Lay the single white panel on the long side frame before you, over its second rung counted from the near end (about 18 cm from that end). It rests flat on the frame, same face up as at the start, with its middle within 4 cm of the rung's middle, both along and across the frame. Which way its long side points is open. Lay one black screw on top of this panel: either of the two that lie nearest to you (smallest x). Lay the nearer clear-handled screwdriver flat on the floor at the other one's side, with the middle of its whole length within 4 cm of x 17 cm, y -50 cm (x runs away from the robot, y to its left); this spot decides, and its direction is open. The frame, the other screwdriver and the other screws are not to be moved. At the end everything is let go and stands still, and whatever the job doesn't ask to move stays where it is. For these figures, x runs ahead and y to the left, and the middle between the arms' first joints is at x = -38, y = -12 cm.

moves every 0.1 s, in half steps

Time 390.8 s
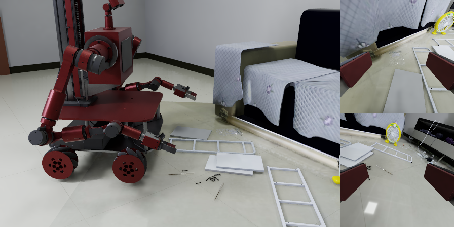C520 R502668591593537492503471404092e356649585 L543668796592538488488497401092e400661816

L503506496499500503500e504500503
L509514487498504505500e518502514
L515536475494508512500e534504524
L519556466492512520500e550506534
L522572463491514527500e566504541
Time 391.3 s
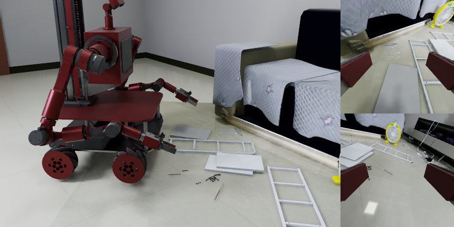C520 R502668591593537492503471404092e356649585 L545680790584550480484489402092e408661820

L519582462491516533500e579502549
L515588466491516537500e589496555
L508590476494516543500e595490559
L500586491496514546500e600482560
L493576508498512547500e598474561
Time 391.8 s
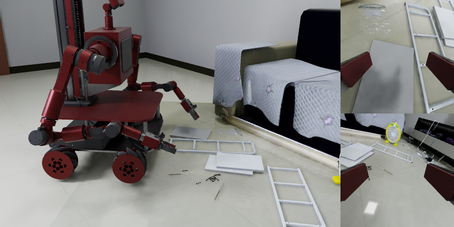C520 R502668591593537492503471404092e356649585 L544706783554577466479473406092e430659834

L487564524500510547500e597468562
L482546537502506546500e593460559
L480530550502504546500e587456556
L480514556502502541500e581452552
L485500556502500537500e569452547
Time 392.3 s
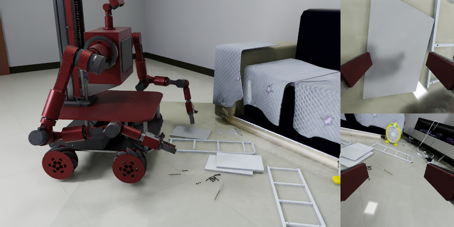C520 R502668591593537492503471404092e356649585 L537717794515592465489466407092e452650848

L486490553502498532500e559456540
L490484545501498526500e547462533
L494484534502498517500e532470525
L500486522502500508500e517482516
L503492510e506492508
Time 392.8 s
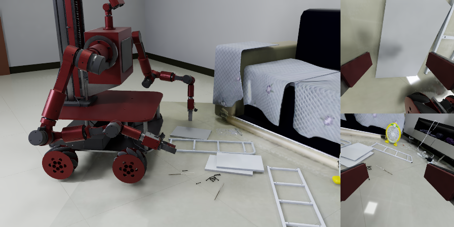C520 R502668591593537492503471404092e356649585 L533715802497594465498465406092e462642854

L506496504
L506496504
L505496502
L505496502
L506498504
L504498503
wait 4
R505508497501500502500e507504501
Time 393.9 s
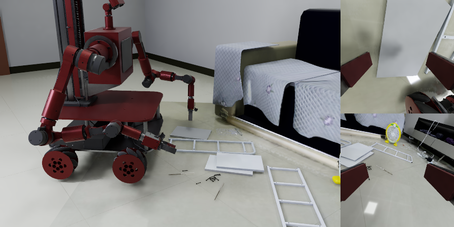C520 R503668591593537492503471404092e358650585 L534714802497594466497466406092e462642854

R517530490503504507500e524514504
R536560483507508514500e549528505
R554586478510510520500e577538507
R567602479512512525500e600542509
R578612482512514530500e621542511
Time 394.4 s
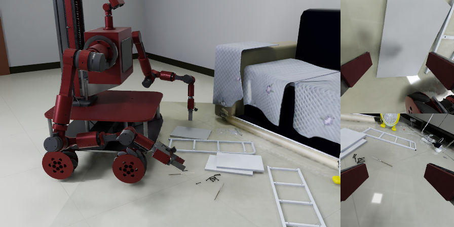C520 R515689585583554488499479402092e376657586 L534714802497594466497466406092e462642854

R588612489514514533500e641538512
R593606500517512536500e657528513
R595592512519512540500e667514515
R593572522516510541500e676500515
R586550527513508540500e676482515
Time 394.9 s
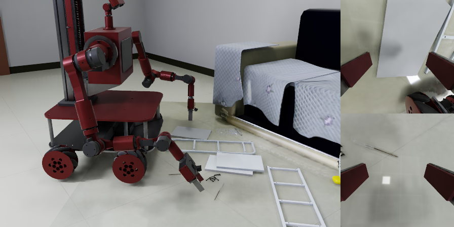C520 R537715587556582490493492401092e417661590 L534714802497594466497466406092e462642854

R579526531513508540500e669466514
R569502533510508540500e662454513
R559482529508506536500e647444514
R545470525505504533500e626440513
R535462521502504528500e605440511
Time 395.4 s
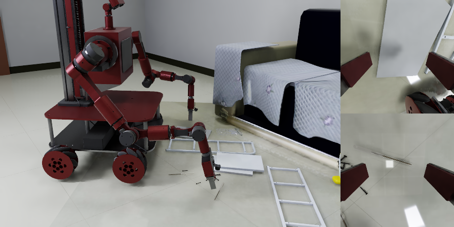C520 R551715594524597494488497401092e454649593 L534714802497594466497466406092e462642854

R526458516501504521500e582446509
R516466510502504517500e559458507
R509478505500502509500e536474505
R504492503e512490503
hold
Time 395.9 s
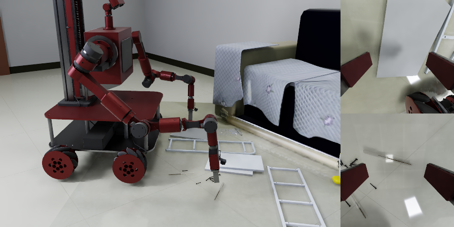C520 R554709596515599494486496401092e466641595 L534714802497594466497466406092e462642854

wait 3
R504500498501502502500e506496504
R510502497499510503500e515488513
R517504498499520503500e527480525
R520508504500528504500e537470535
R519510517500532509500e546458544
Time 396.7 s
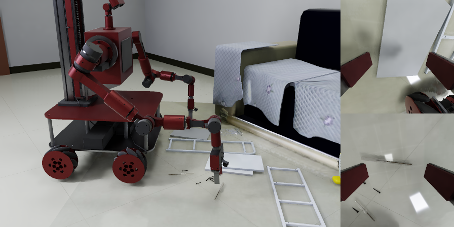C520 R557711596509599492469495405092e472636601 L534714802497594466497466406092e462642854

R516512537501530511500e550448553
R507514561501526511500e548444559
R497514586500520513500e547438562
R490508607498514514500e546432562
R482500624499506512500e538432561
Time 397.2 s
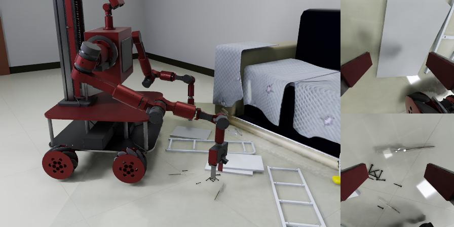C520 R556714616495599490451489413092e484620615 L534714802497594466497466406092e462642854

R478492633498498510500e531436560
R473486637499492507500e526438554
R476478625499488503500e516448548
R475480610501488502500e512456539
R482482582500488500500e509466529
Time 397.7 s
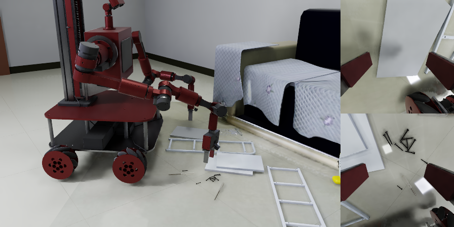C520 R549711648492599489458486410092e490606627 L534714802497594466497466406092e462642854

R490488549499492498500e504482518
R496496520e501494506
R500498504
hold
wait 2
R495506507e499502503
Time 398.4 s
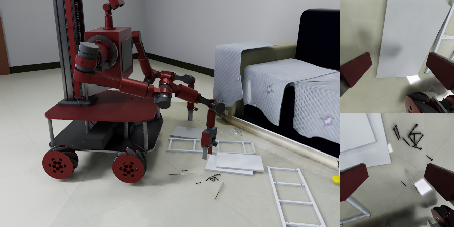C520 R548710653493599488460486409092e490604630 L534714802497594466497466406092e462642854

R482520527499498498500e499498507
R465532557497494495500e499494512
R449538591501490488500e500490513
R435534623508486485500e500486513
R425522647516480483500e500486518
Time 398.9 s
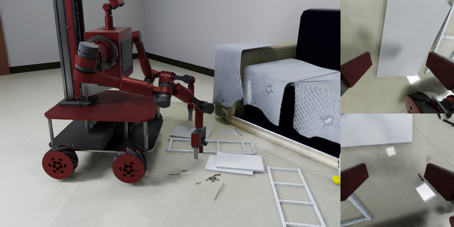C520 R536718674503600491466493406092e490602632 L534714802497594466497466406092e462642854

R418506662522478485500e497486521
R415492656527480487500e497490521
R427484629524484491500e500490513
R452486581515488495500e498494510
R482494531506494499500e499498503
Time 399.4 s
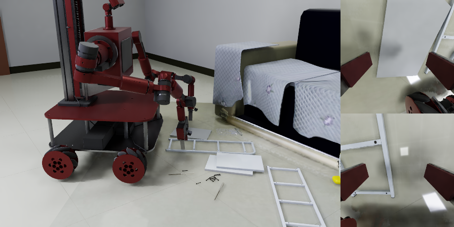C520 R519716706511599510480512403092e489599637 L534714802497594466497466406092e462642854

R496498506
hold
hold
hold
R501510502501500497460 L505512497
R502522504501500497460 L509522496
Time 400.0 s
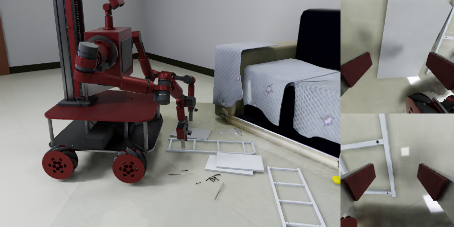C520 R519717706512599511480514403062e489600637 L534716802497594466497466406092e462642854

R502526504501500497478 L511524495
R500526504501502497490e482542495 L511526495
R498520505e483542493 L509520496
R497524504501500497460 L509520496
R499526503500500496460 L512524497
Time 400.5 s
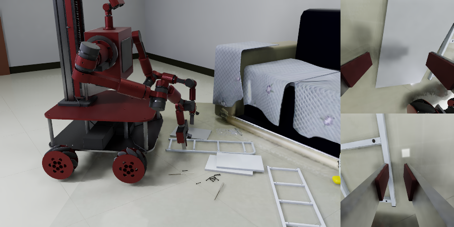C520 R520723707515598512479515403016e485608637 L537722801497594466497466406092e465643850

R500526504500500496477 L511526495
R498526505501500497491e479536501 L511526495
R500522504e479536499 L509520496
R497524504 L504514494
R500526504 L500516491
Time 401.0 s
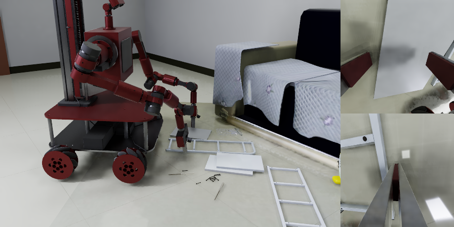C520 R521730707517598512480515403000e481615639 L539728800497594466497466406092e466644847

R497522508 L498514492
R498512505 L487506491
R497504504 L477502489
L474502488
R499500503 L474502488
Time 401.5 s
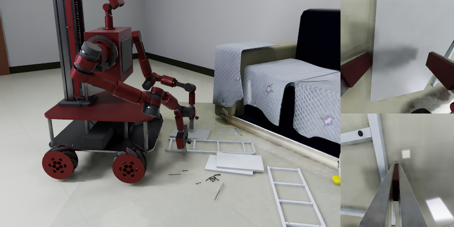C520 R520732708517598512479515403000e478617641 L535728797498594465497465406092e463646847

Re493512495 L474500488
Re493512495 L480500492
L481502493
L480502492
R501500502 L480502492
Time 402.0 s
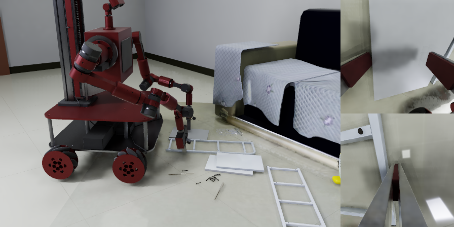C520 R520732709517598512479515403000e477618641 L530729795498594465497465406092e459648847

L483500493
L483500493
L484500494
L487500495
Re499502498 L494500496e494502501
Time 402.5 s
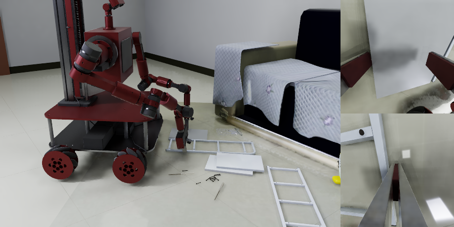C520 R520732709517598512479515403000e477619641 L526728793498594465497465406092e456649848

L494500496
R500502500 L491500495
L492500497
R501500502 L494502496500504500500
L497502493500506500500
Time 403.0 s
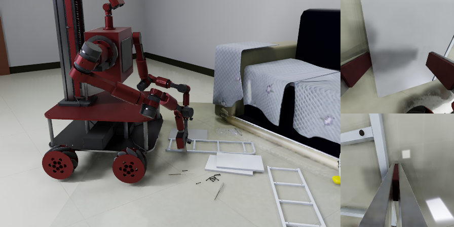C520 R520732709517598512480515403000e477619641 L524729792497594466495466406092e455649848

L497500493500506500500
Re502498499 L498500496e502500499
R501500502 L498500496500504500500
L497500495
L497500495500504500500
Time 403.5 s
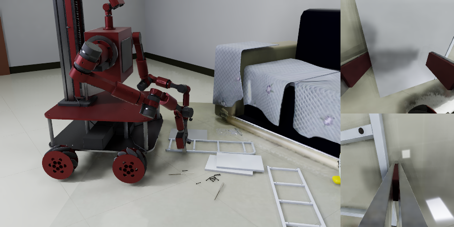C520 R520732709517598512479515403000e476619642 L524729791496594466492466406092e455649848

L497500495500506500500
R501500502 L499500494
L499500494500504500500
L497500495500506500500
R501500502 L497500493500506500500
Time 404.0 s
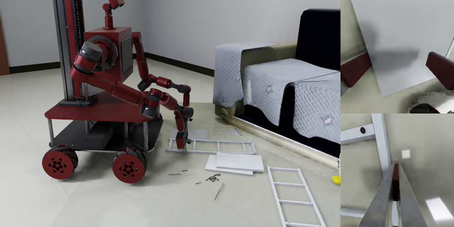C520 R520732709517598511480515403000e476619642 L523729791494594467487467407092e457649847

Re502498499 L497500495e502500499
L498500496498504501500
R501500502 L499500494
L497500490500504500500
L497500493
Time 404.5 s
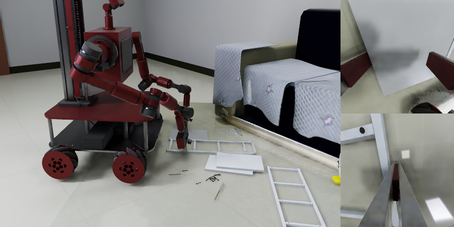C520 R521733708517598511480514403000e476619642 L523729790493594468485467407093e458648847

L498500496
hold
L500500496
L500500496
L498498496
L498498496
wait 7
L499500494
L500500491
L499496494495502498500
L498490496490502498500
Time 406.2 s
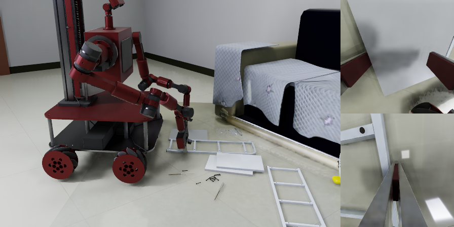C520 R521733708517598511480514403000e476619642 L523729790494594466484466407094e456648848

L496482497489504490500
L495474498487506482500
R499500503 L491476500487506482500
R499500503 L491476500487506482500
L492474502487508482500
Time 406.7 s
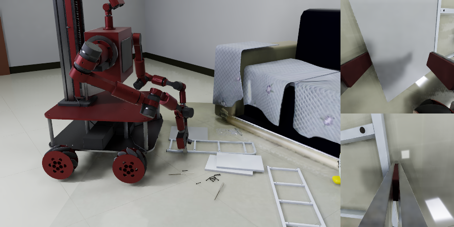C520 R521733708517598511480514403000e476619642 L522722790506590456474459413094e447647855

L492476502488506484500
L489480501486512480500
L487480502482518477500
L486480502482520477500
L486480502482520476500
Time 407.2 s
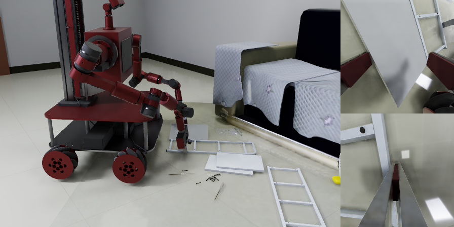C520 R521733708517598511480514403000e476619642 L520716791516580442452455425094e436644862

L485480501482520476500
L486482502482520476500
L492486497486500485500
L498488492490480494500
L499490489493476495500
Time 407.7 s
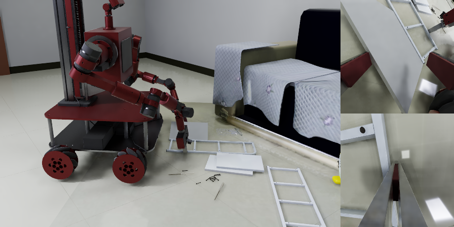C520 R521733708517598511480514403000e476619642 L519712790528568433444455430093e426643864

L499492489493476495500
L500494491490474498500
L504494494487470502500
L506492495488468503500
L505492496488470503500
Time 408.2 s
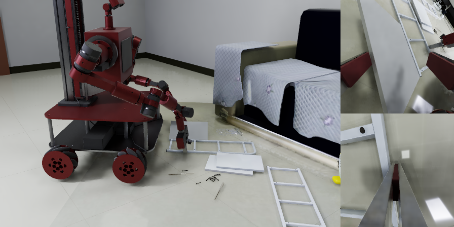C520 R521733709517598511480514403000e476619642 L521710789546563437464448422093e413648856

L505492497485480514500
L504492500479488526500
L510488502475492527500
L510488502475492527500
L510488502476492529500
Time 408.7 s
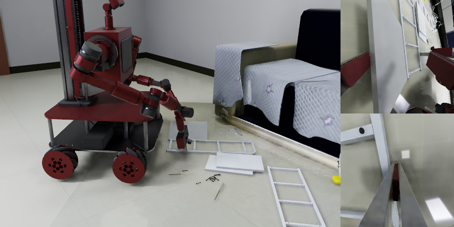C520 R521732709517598511480514403000e476619642 L522708790539559430487428432093e417648857

L510488502476492529500
L509496491483500519500
L507504479489510510500
L508508474492514506500
L509508473492514506500
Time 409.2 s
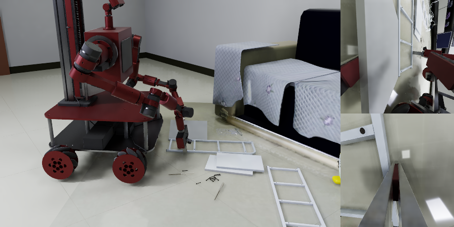C520 R521732709517598511480515403000e476619643 L523709786527555421495419442093e428648858

L507512492495512509460
L503516510499512507460
L498516514501512506480
L500510509501508506492
L503504505501502502460
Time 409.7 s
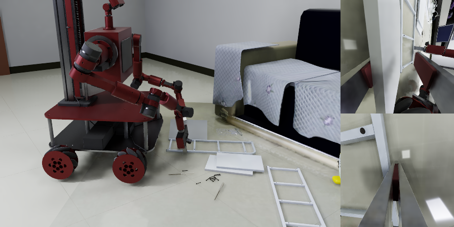C520 R521732709517598512480515403000e476619643 L523712787516556418495418443040e437647858

L501500502500500500460
L500500500500500500473
L500500500500500500484
L500500500500500500489
L500500500499500498489
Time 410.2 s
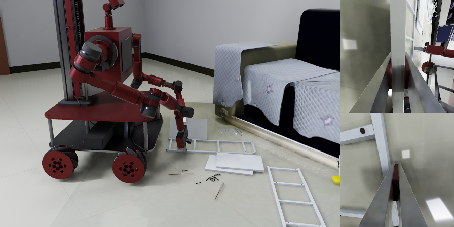C520 R521732709517598512480515403000e476619643 L523712787516555418495418443012e438647858

L500500500499500498489
L501488502
L500476504
L501472506
L502472508
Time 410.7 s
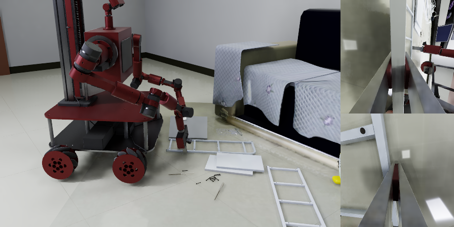C520 R521732709517598512480515403000e476619643 L523708788517555418494418443012e437646860

L502472508
L502474508
L501474506
L499486503
hold
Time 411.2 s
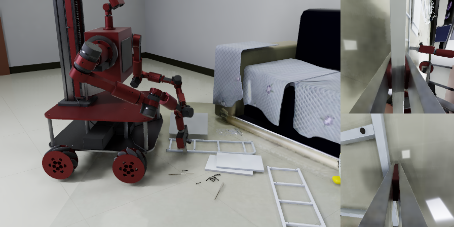C520 R521732709517598512480515403000e476619643 L524703789517555418494418443012e437645861

hold
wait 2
L511512455492498502490e516516477
L534534344476496505490e549548417
L546536254467498505490e575564370
L535516283474500501490e567546386
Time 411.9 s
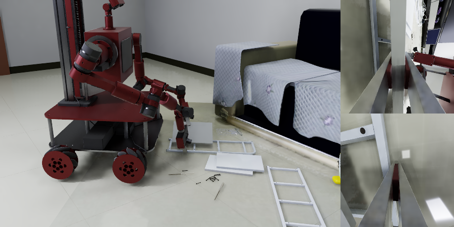C520 R521732709517598512480515403000e476619643 L529709756516542411497410457012e445652847

L516500399488500499490e529518446
L506498480
hold
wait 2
R499496498 L499510494
R499494494 L498520487
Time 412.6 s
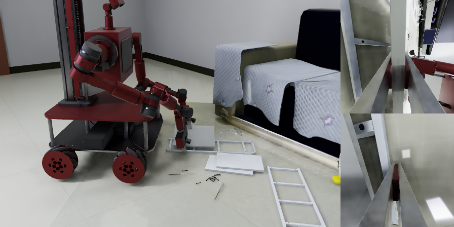C520 R519732710517598512480515403000e477618642 L530710748517540410497409459012e449654840

R501494493 L498524486
R501494493 L499524485
R500496496 L498514487
L498516496515500499514
L499524503530500497514
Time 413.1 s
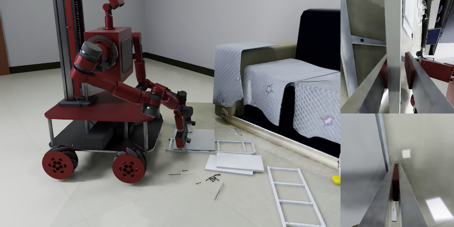C520 R519731710517598512480516403000e478617641 L531715745517546413497412453023e450655838

L498526505536502496530
Re494512492 L498526505536502496524
Re494512492 L498522514520502495506
L497518521505500497500
L496516524
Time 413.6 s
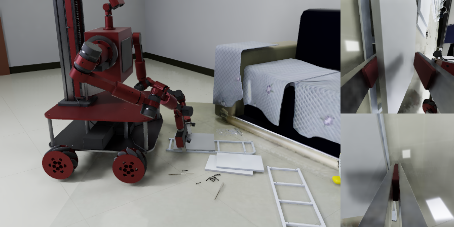C520 R520731710517598512480516403000e478618640 L530721749518561423494422437050e451653842

L493516523
L496518524503500501500
L495516522
R499490494 L499508516
R499478489 L500504513
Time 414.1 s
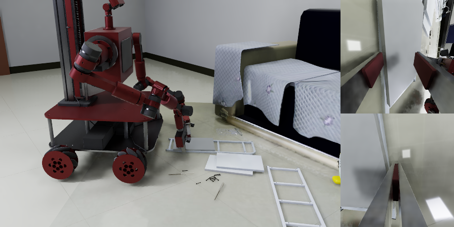C520 R519729709517598512480516403000e478618638 L529724754518562424495423436051e450652844

R502472486e517494465 L502504513
R503474488e513498467 L502504513
R501488479499498498514 L499502507
R500496473499496498508
R503498470 L501500502
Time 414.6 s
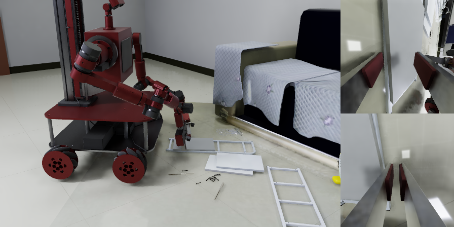C520 R519725704517598512482515403008e482617631 L530724756518562424495423436051e450652845

R503500470498498501500
R501500470498496501500e500512471 L499500503
R501498470497496499500e499514470 L499498503
R500502471
R500500473498496501506
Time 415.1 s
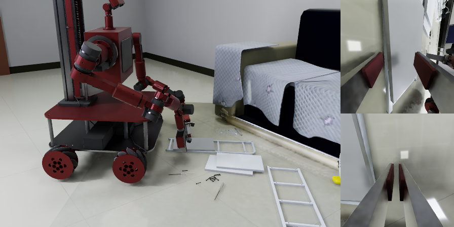C520 R519725696517598511485513402009e483618623 L530724756518562424495423436051e450652845

R501500470498496501506
R501500470498496501500 L501498502
R501500470e495514471
R501500470497496499500e492516470 L499498503
R500502471
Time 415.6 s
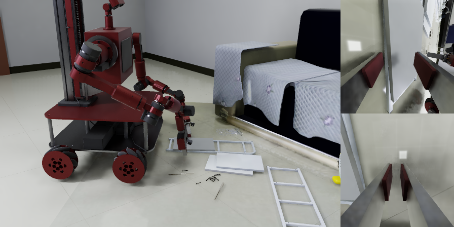C520 R520725689516598510488512401013e483619616 L530724756518562424495423436051e450652846

R502500472498496501500
R501498470498496501506 L501498502
R501498470497498499506
R501500470497496499500e491514471
R502500472e488518470 L501498502
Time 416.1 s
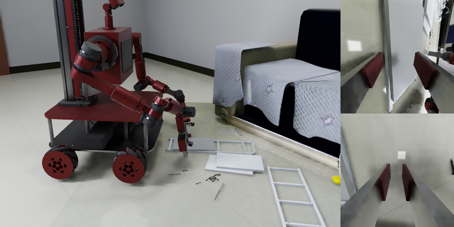C520 R520725681516598508492510401019e483620609 L530724757518562424495423436051e450652846

R500502471498498501500
R501500470498496501500
R502498472 L499498503
R501500470497496499507
R501500470497496499507e490512474
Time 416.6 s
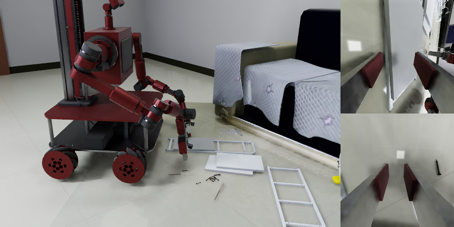C520 R520725674515599507495508400025e482621603 L530723757518562424495423436051e450651846

R503498470497496499500e487516473 L501500502
R501500470 L501498502
R500502471498496501500
R501500470 L499498503
R502498472498498501500
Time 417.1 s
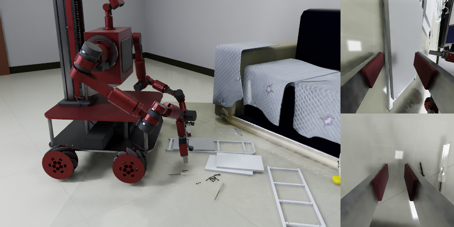C520 R520725667515599506499506400025e480622596 L530723757518562424495423436051e450651847

R501500470497496499507 L501500502
R501500470499496498507e488512475 L501498502
R503500470498496501500e485514474
R500502471 L501500502
R500500473497498499500 L502498504
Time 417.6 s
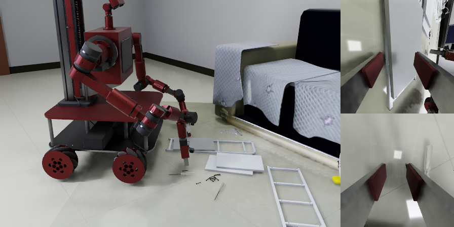C520 R520725659515599505502505400032e479623590 L530723758518562424495423436051e450651847

R501500470497496499500
R502498472
R502494472500496500500 L500490504
R501490475e489504477 L500482509
R502488477497498499500e489506481 L501482511
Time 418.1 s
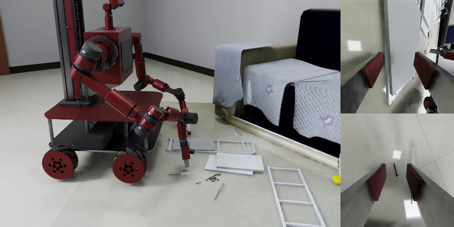C520 R520723653514599504506503400032e477623585 L530720759518562423495423437051e450650849

R501490479 L502484508
R500490482498498501500 L502486508
R501492484 L501488506
R503494488499498498500 L500490504
R503494488499498498508 L500490504
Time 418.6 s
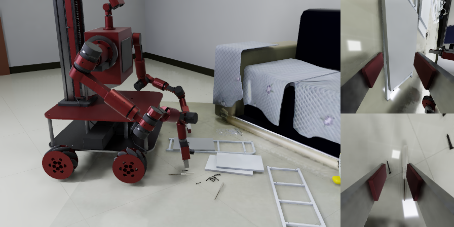C520 R520722649514599503508502400035e476623581 L530717760518562423495423437051e450649851

R501494488500498500508e489510490 L500490504
R501494488e487512491 L501490506
R499496489 L501492506
R502496490497498499500 L500494504
R503496492 L499494503
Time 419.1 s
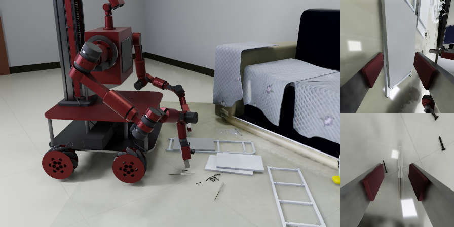C520 R520720646514599503509501400040e475623579 L530715761518562423495423437051e449648852

R501494493 L501492502
R501496493e490510494 L502494504
R504496494e488512494 L500496504
R500498496 L499496503
R502498495 L501494502
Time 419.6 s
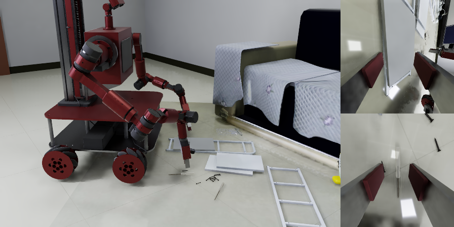C520 R520719645515599502509501400040e474624578 L530714762518562423495423437051e449648853

R501498493 L501494502
R501496493 L501496502
R502496495500498500500 L499496503
R502496495 L499496503
R502496495 L502496504
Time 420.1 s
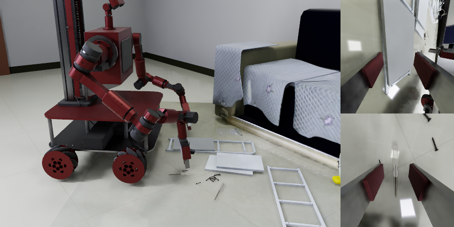C520 R520719643514599502510501401040e473624576 L530712762518562423495423437051e449647854

R500498496e490510498 L502494504
R502498495e490510498 L501494502
R500498496
hold
hold
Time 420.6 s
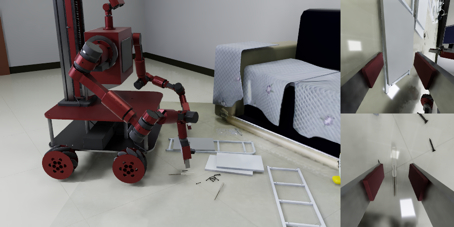C520 R520718642514599502510501401040e472625576 L531712763518562423495423437051e449647854

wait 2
R504512503498500501495
R504524505498502501495
R504526503
R503526505
R504528505500502500500
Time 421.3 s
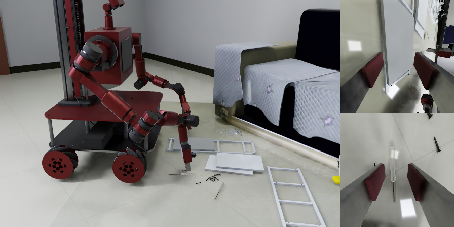C520 R521724642514599501509500400036e472627579 L530712763518562423495423437051e449647854

R504528505500504500500
R503526505
R502526504
R501526502
R498526501
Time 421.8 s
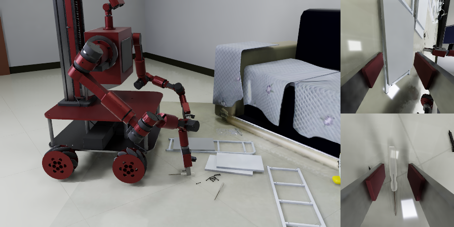C520 R522731643514599501507500400036e471629582 L531712763518562423495423437051e449647854

R498522501
R500510500500500500464
R500502500500500500464
R500500500500500500488
R500500500500500500491
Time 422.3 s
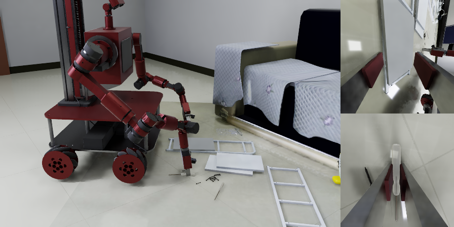C520 R522733643514599501507500400010e471630583 L531712763518562423495423437051e449647854

R500500500500500500491
R500500500500500500491
R500490500
R500480500
R500474500502484499491
R502472499502468499491
R501472497500464500491
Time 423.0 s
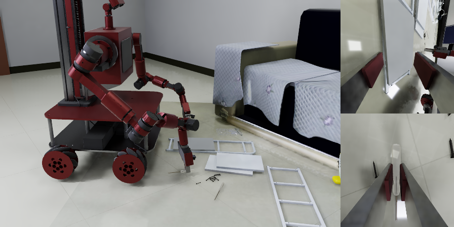C520 R521728644514599504523501403010e471628580 L531712763518562423495423437051e449647854

R502472499500464500491
R502472499500462500491
R500472500500462500491
R500484500500480500491
R502496499
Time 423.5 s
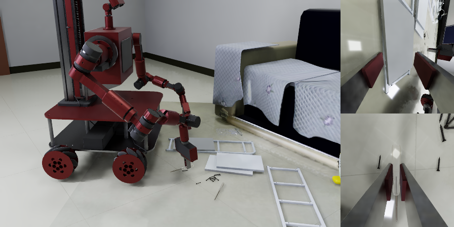C520 R522722644512599507549501413010e473624576 L531712763518562423495423437051e449647854

hold
hold
R500500496e501498497
R502504486499496503491e502494495
R508510471498492505491e505490493
R516514459499490507491e506486490
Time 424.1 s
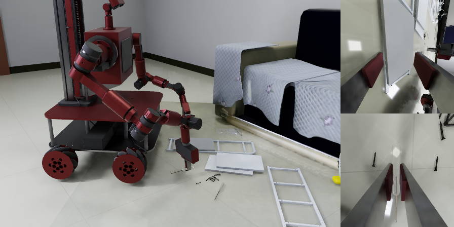C520 R522724640509599507553501415010e474622575 L531712763518562423495423437051e449647854

R521514448499488507491e507482488
R529512440498486505491e508478485
R537510433500486504491e510476484
R545506427504488503491e509474482
R552500424502490499491e509474482
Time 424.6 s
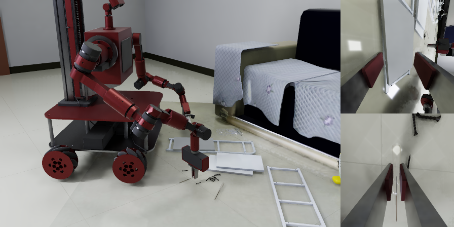C520 R531726623504600509564504423009e477617571 L531712763518562423495423437051e449647854

R558494423500492496492e507476483
R560490427502492495491e508478485
R556488431503494492491e506478486
R549486441501496493491e505482487
R537488453499498494491e503488492
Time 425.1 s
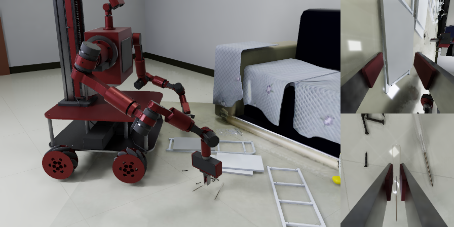C520 R545724606509599510569501428010e478611568 L531712763518562423495423437051e449647854

R525492473e502492495
R510498489e501498497
hold
hold
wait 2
R500512500
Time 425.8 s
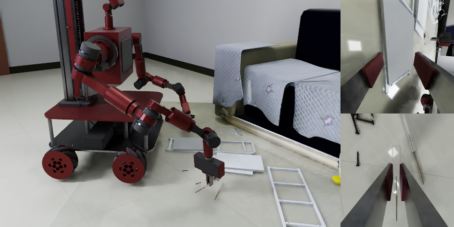C520 R548724603510599509569500428010e478611568 L531712763518562423495423437051e449647854

R500524500
R498528501
R499528503
R498528501
R499528503e488532521
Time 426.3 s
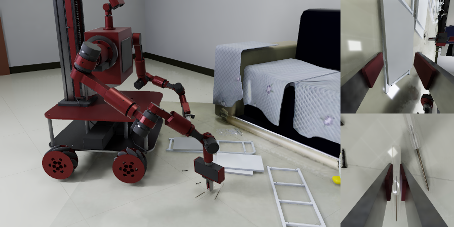C520 R548730602510599509569500428010e478616572 L531712763518562423495423437051e449647854

R498526501e488530521
R496516502500500500522
R499504503500498500522
R501500502500498500508
hold
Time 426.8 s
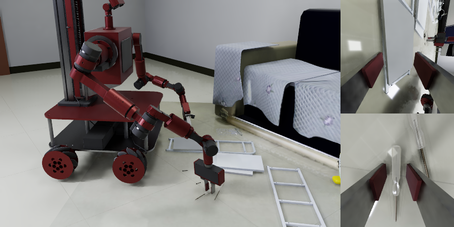C520 R548733602510599509570499428031e476619574 L531712763518562423495423437051e449647854

hold
hold
R500488500
R500476500
R502470499
R501470497
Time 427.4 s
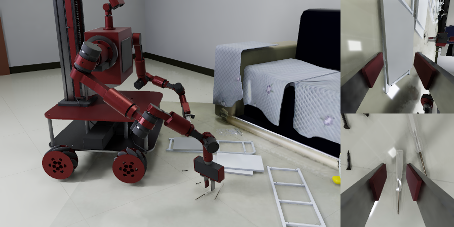C520 R548729604510599510570500429031e477616572 L531712763518562423495423437051e449647854

R501484497
R497486504497516504500
R492480511497532508500
R497484508498518505500e503502505
R495486509496518506500e503504510
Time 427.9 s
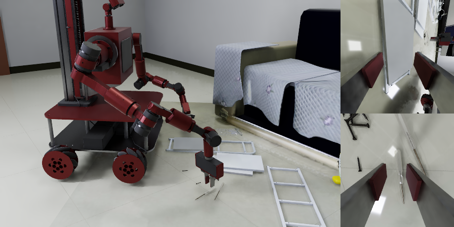C520 R547724604507600506557501418031e478614570 L531712763518562423495423437051e449647854

R489484514495532509500
R494488510495520504500
R501494502
hold
hold
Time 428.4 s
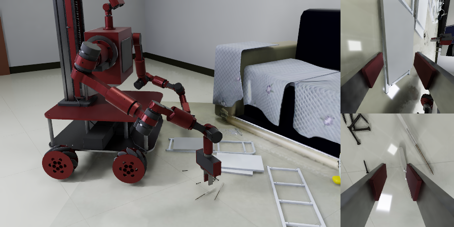C520 R545722606505600503547501412031e479613572 L531712763518562423495423437051e449647854

hold
R497500508e502500504
R489502528501502502500e503502510
R477504553500506504500e507504519
R466504576500508504500e509504527
R456504592500506504500e510504531
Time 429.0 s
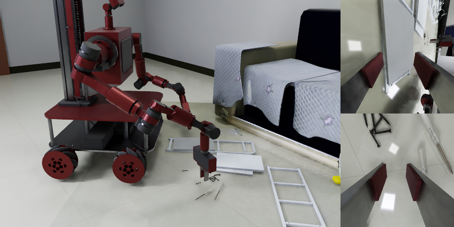C520 R540723618503600503542502409031e481613576 L531712763518562423495423437051e449647854

R448504599497508504500e513504536
R442502601497510504500e512504539
R440498598497508504500e512504539
R440498591498508501500e509502538
R443496581498508501500e508502534
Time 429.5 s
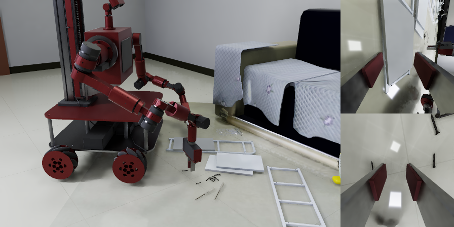C520 R524723643500600501533501405031e483614585 L531712763518562423495423437051e449647854

R453496563498506501500e508502530
R464496549499504498500e504502522
R478498528e502500513
R492500511e501500506
hold
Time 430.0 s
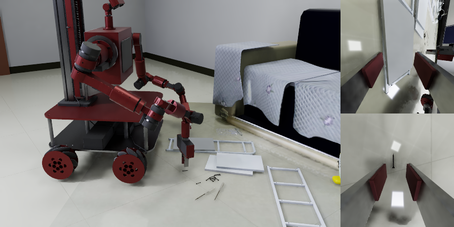C520 R518723652500600501530501405031e484615590 L531712763518562423495423437051e449647854

hold
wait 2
R501510502500502500490
R501522506500502500490
R500528509500502500500
R500528509e482532518
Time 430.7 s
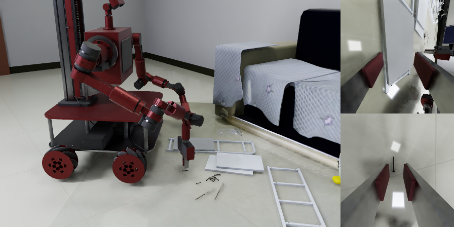C520 R519727653501600500529500404022e483617592 L531712763518562423495423437051e449647854

R499528507501502502500e480534518
R497528508
R498524505
R499524503
R500518500500500500494
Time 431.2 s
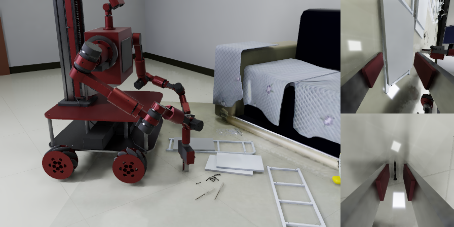C520 R519733654500600501528501404020e480622596 L531712763518562423495423437051e449647854

R498510501500500500494
R498504501500500500482e492512502
R500500500500500500483e492510502
hold
hold
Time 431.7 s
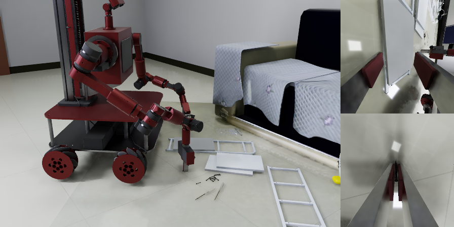C520 R519734654501600501528501404005e479624596 L531712763518562423495423437051e449647854

hold
R500488500
R500476500
R500472500
R502472499
R502470499
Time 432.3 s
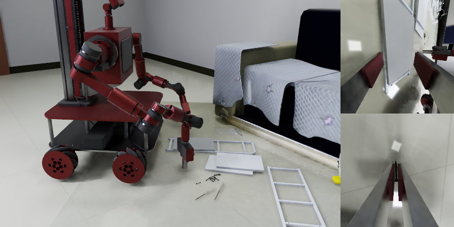C520 R518728655500600501528501404005e481622594 L531712763518562423495423437051e449647854

R502470499
R502470499e495504489
R502470499e493508490
R500484500
R500494500
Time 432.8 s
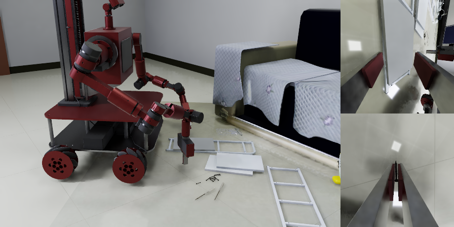C520 R518722655500600501528501404005e481621592 L531712763518562423495423437051e449647854

hold
hold
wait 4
R499504516500502500496e504498513
R494508565507508501496e515492544
R486512622514514502496e522484578
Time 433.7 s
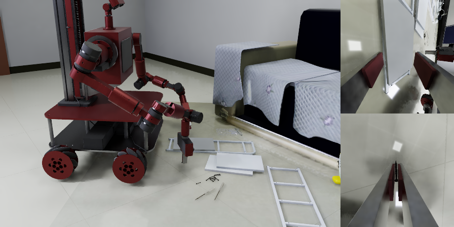C520 R517723663500600504523504403005e482620598 L531712763518562423495423437051e449647854

R483512663518520500496e524476610
R489506685521526497496e520470630
R498496690522528494496e511464639
R508486678522528491496e501462635
R517478659521528488496e493464619
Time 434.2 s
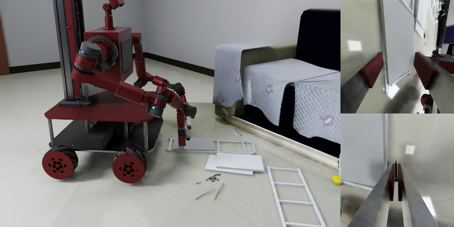C520 R516723709508597523498523403005e485612629 L531712763518562423495423437051e449647854

R520476624517522490496e488470595
R513480578510512493496e490482558
R507490528503504496496e495494522
R502498504
R500500500
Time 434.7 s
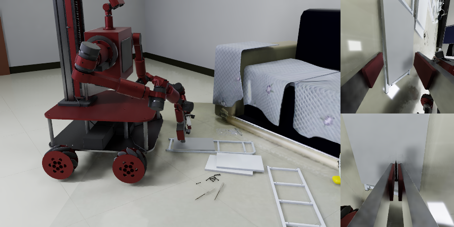C520 R518720723514595528492529405005e483609641 L531712763518562423495423437051e449647854

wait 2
R500512500
R498524501
R498530501
R498528501
R498518501e482528500
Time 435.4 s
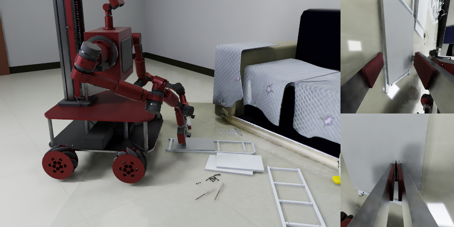C520 R519726722514595528492529405005e480613642 L531712763518562423495423437051e449647854

R498508501e488520497
R498504501501500502514
R498502501500500500511
hold
hold
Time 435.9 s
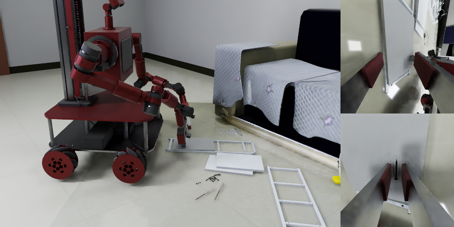C520 R519727722514595528492529405016e479615642 L531712763518562423495423437051e449647854

hold
hold
R498488496500500500505
R497476493500500500505
R500478491
R502478490500500500536
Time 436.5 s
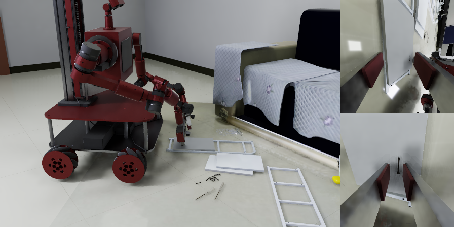C520 R518723722514595528492529405032e482612639 L531712763518562423495423437051e449647854

R498474492500500500536e513492476
R498472492500500500512e512494474
R497474493
R497474490
R497472490
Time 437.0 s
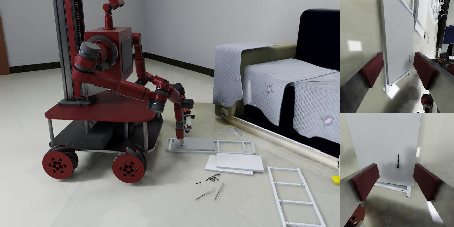C520 R517716720513595528492529405057e486609634 L531712763518562423495423437051e449647854

R498472492e508500474
R500484496e497516479
R497486493500500500536
R494478492500500500536
R498474492500500500513
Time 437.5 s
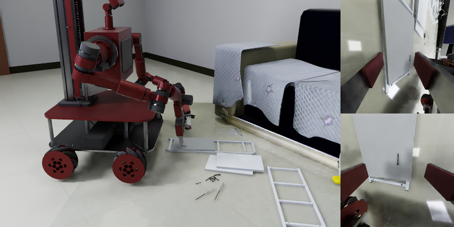C520 R516710718513595528492529405093e488608629 L531712763518562423495423437051e449647854

R498474492e499510476
R498472492e496520473
R494474492
R496474491
R499484494
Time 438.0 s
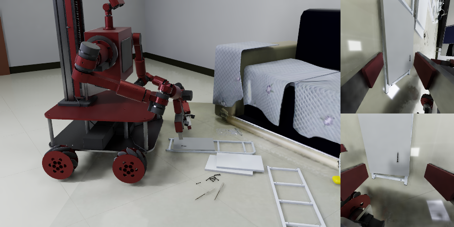C520 R515703716513595528492529405093e488608624 L531712763518562423495423437051e449647854

R501494497e489520492
Re488524494
hold
hold
hold
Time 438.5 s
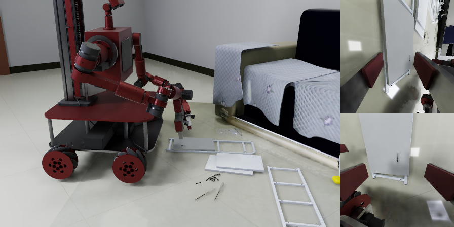C520 R515702716513595528492529405093e487610623 L531712763518562423495423437051e449647854

hold
hold
hold
hold
hold
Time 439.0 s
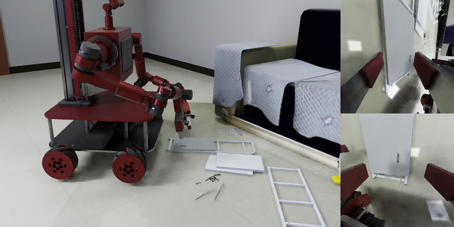C520 R515702716514595528492529405093e487610623 L531712763518562423495423437051e449647854

hold
hold
hold
hold
hold
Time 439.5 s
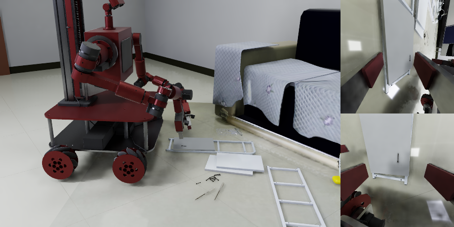C520 R515702716514595528492529405093e487610623 L531712763518562423495423437051e449647854

hold
hold
hold
hold
hold
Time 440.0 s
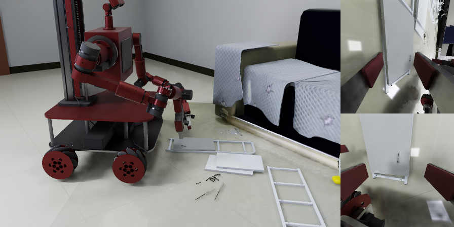C520 R515702716514595528492529405093e487610623 L531712763518562423495423437051e449647854

done
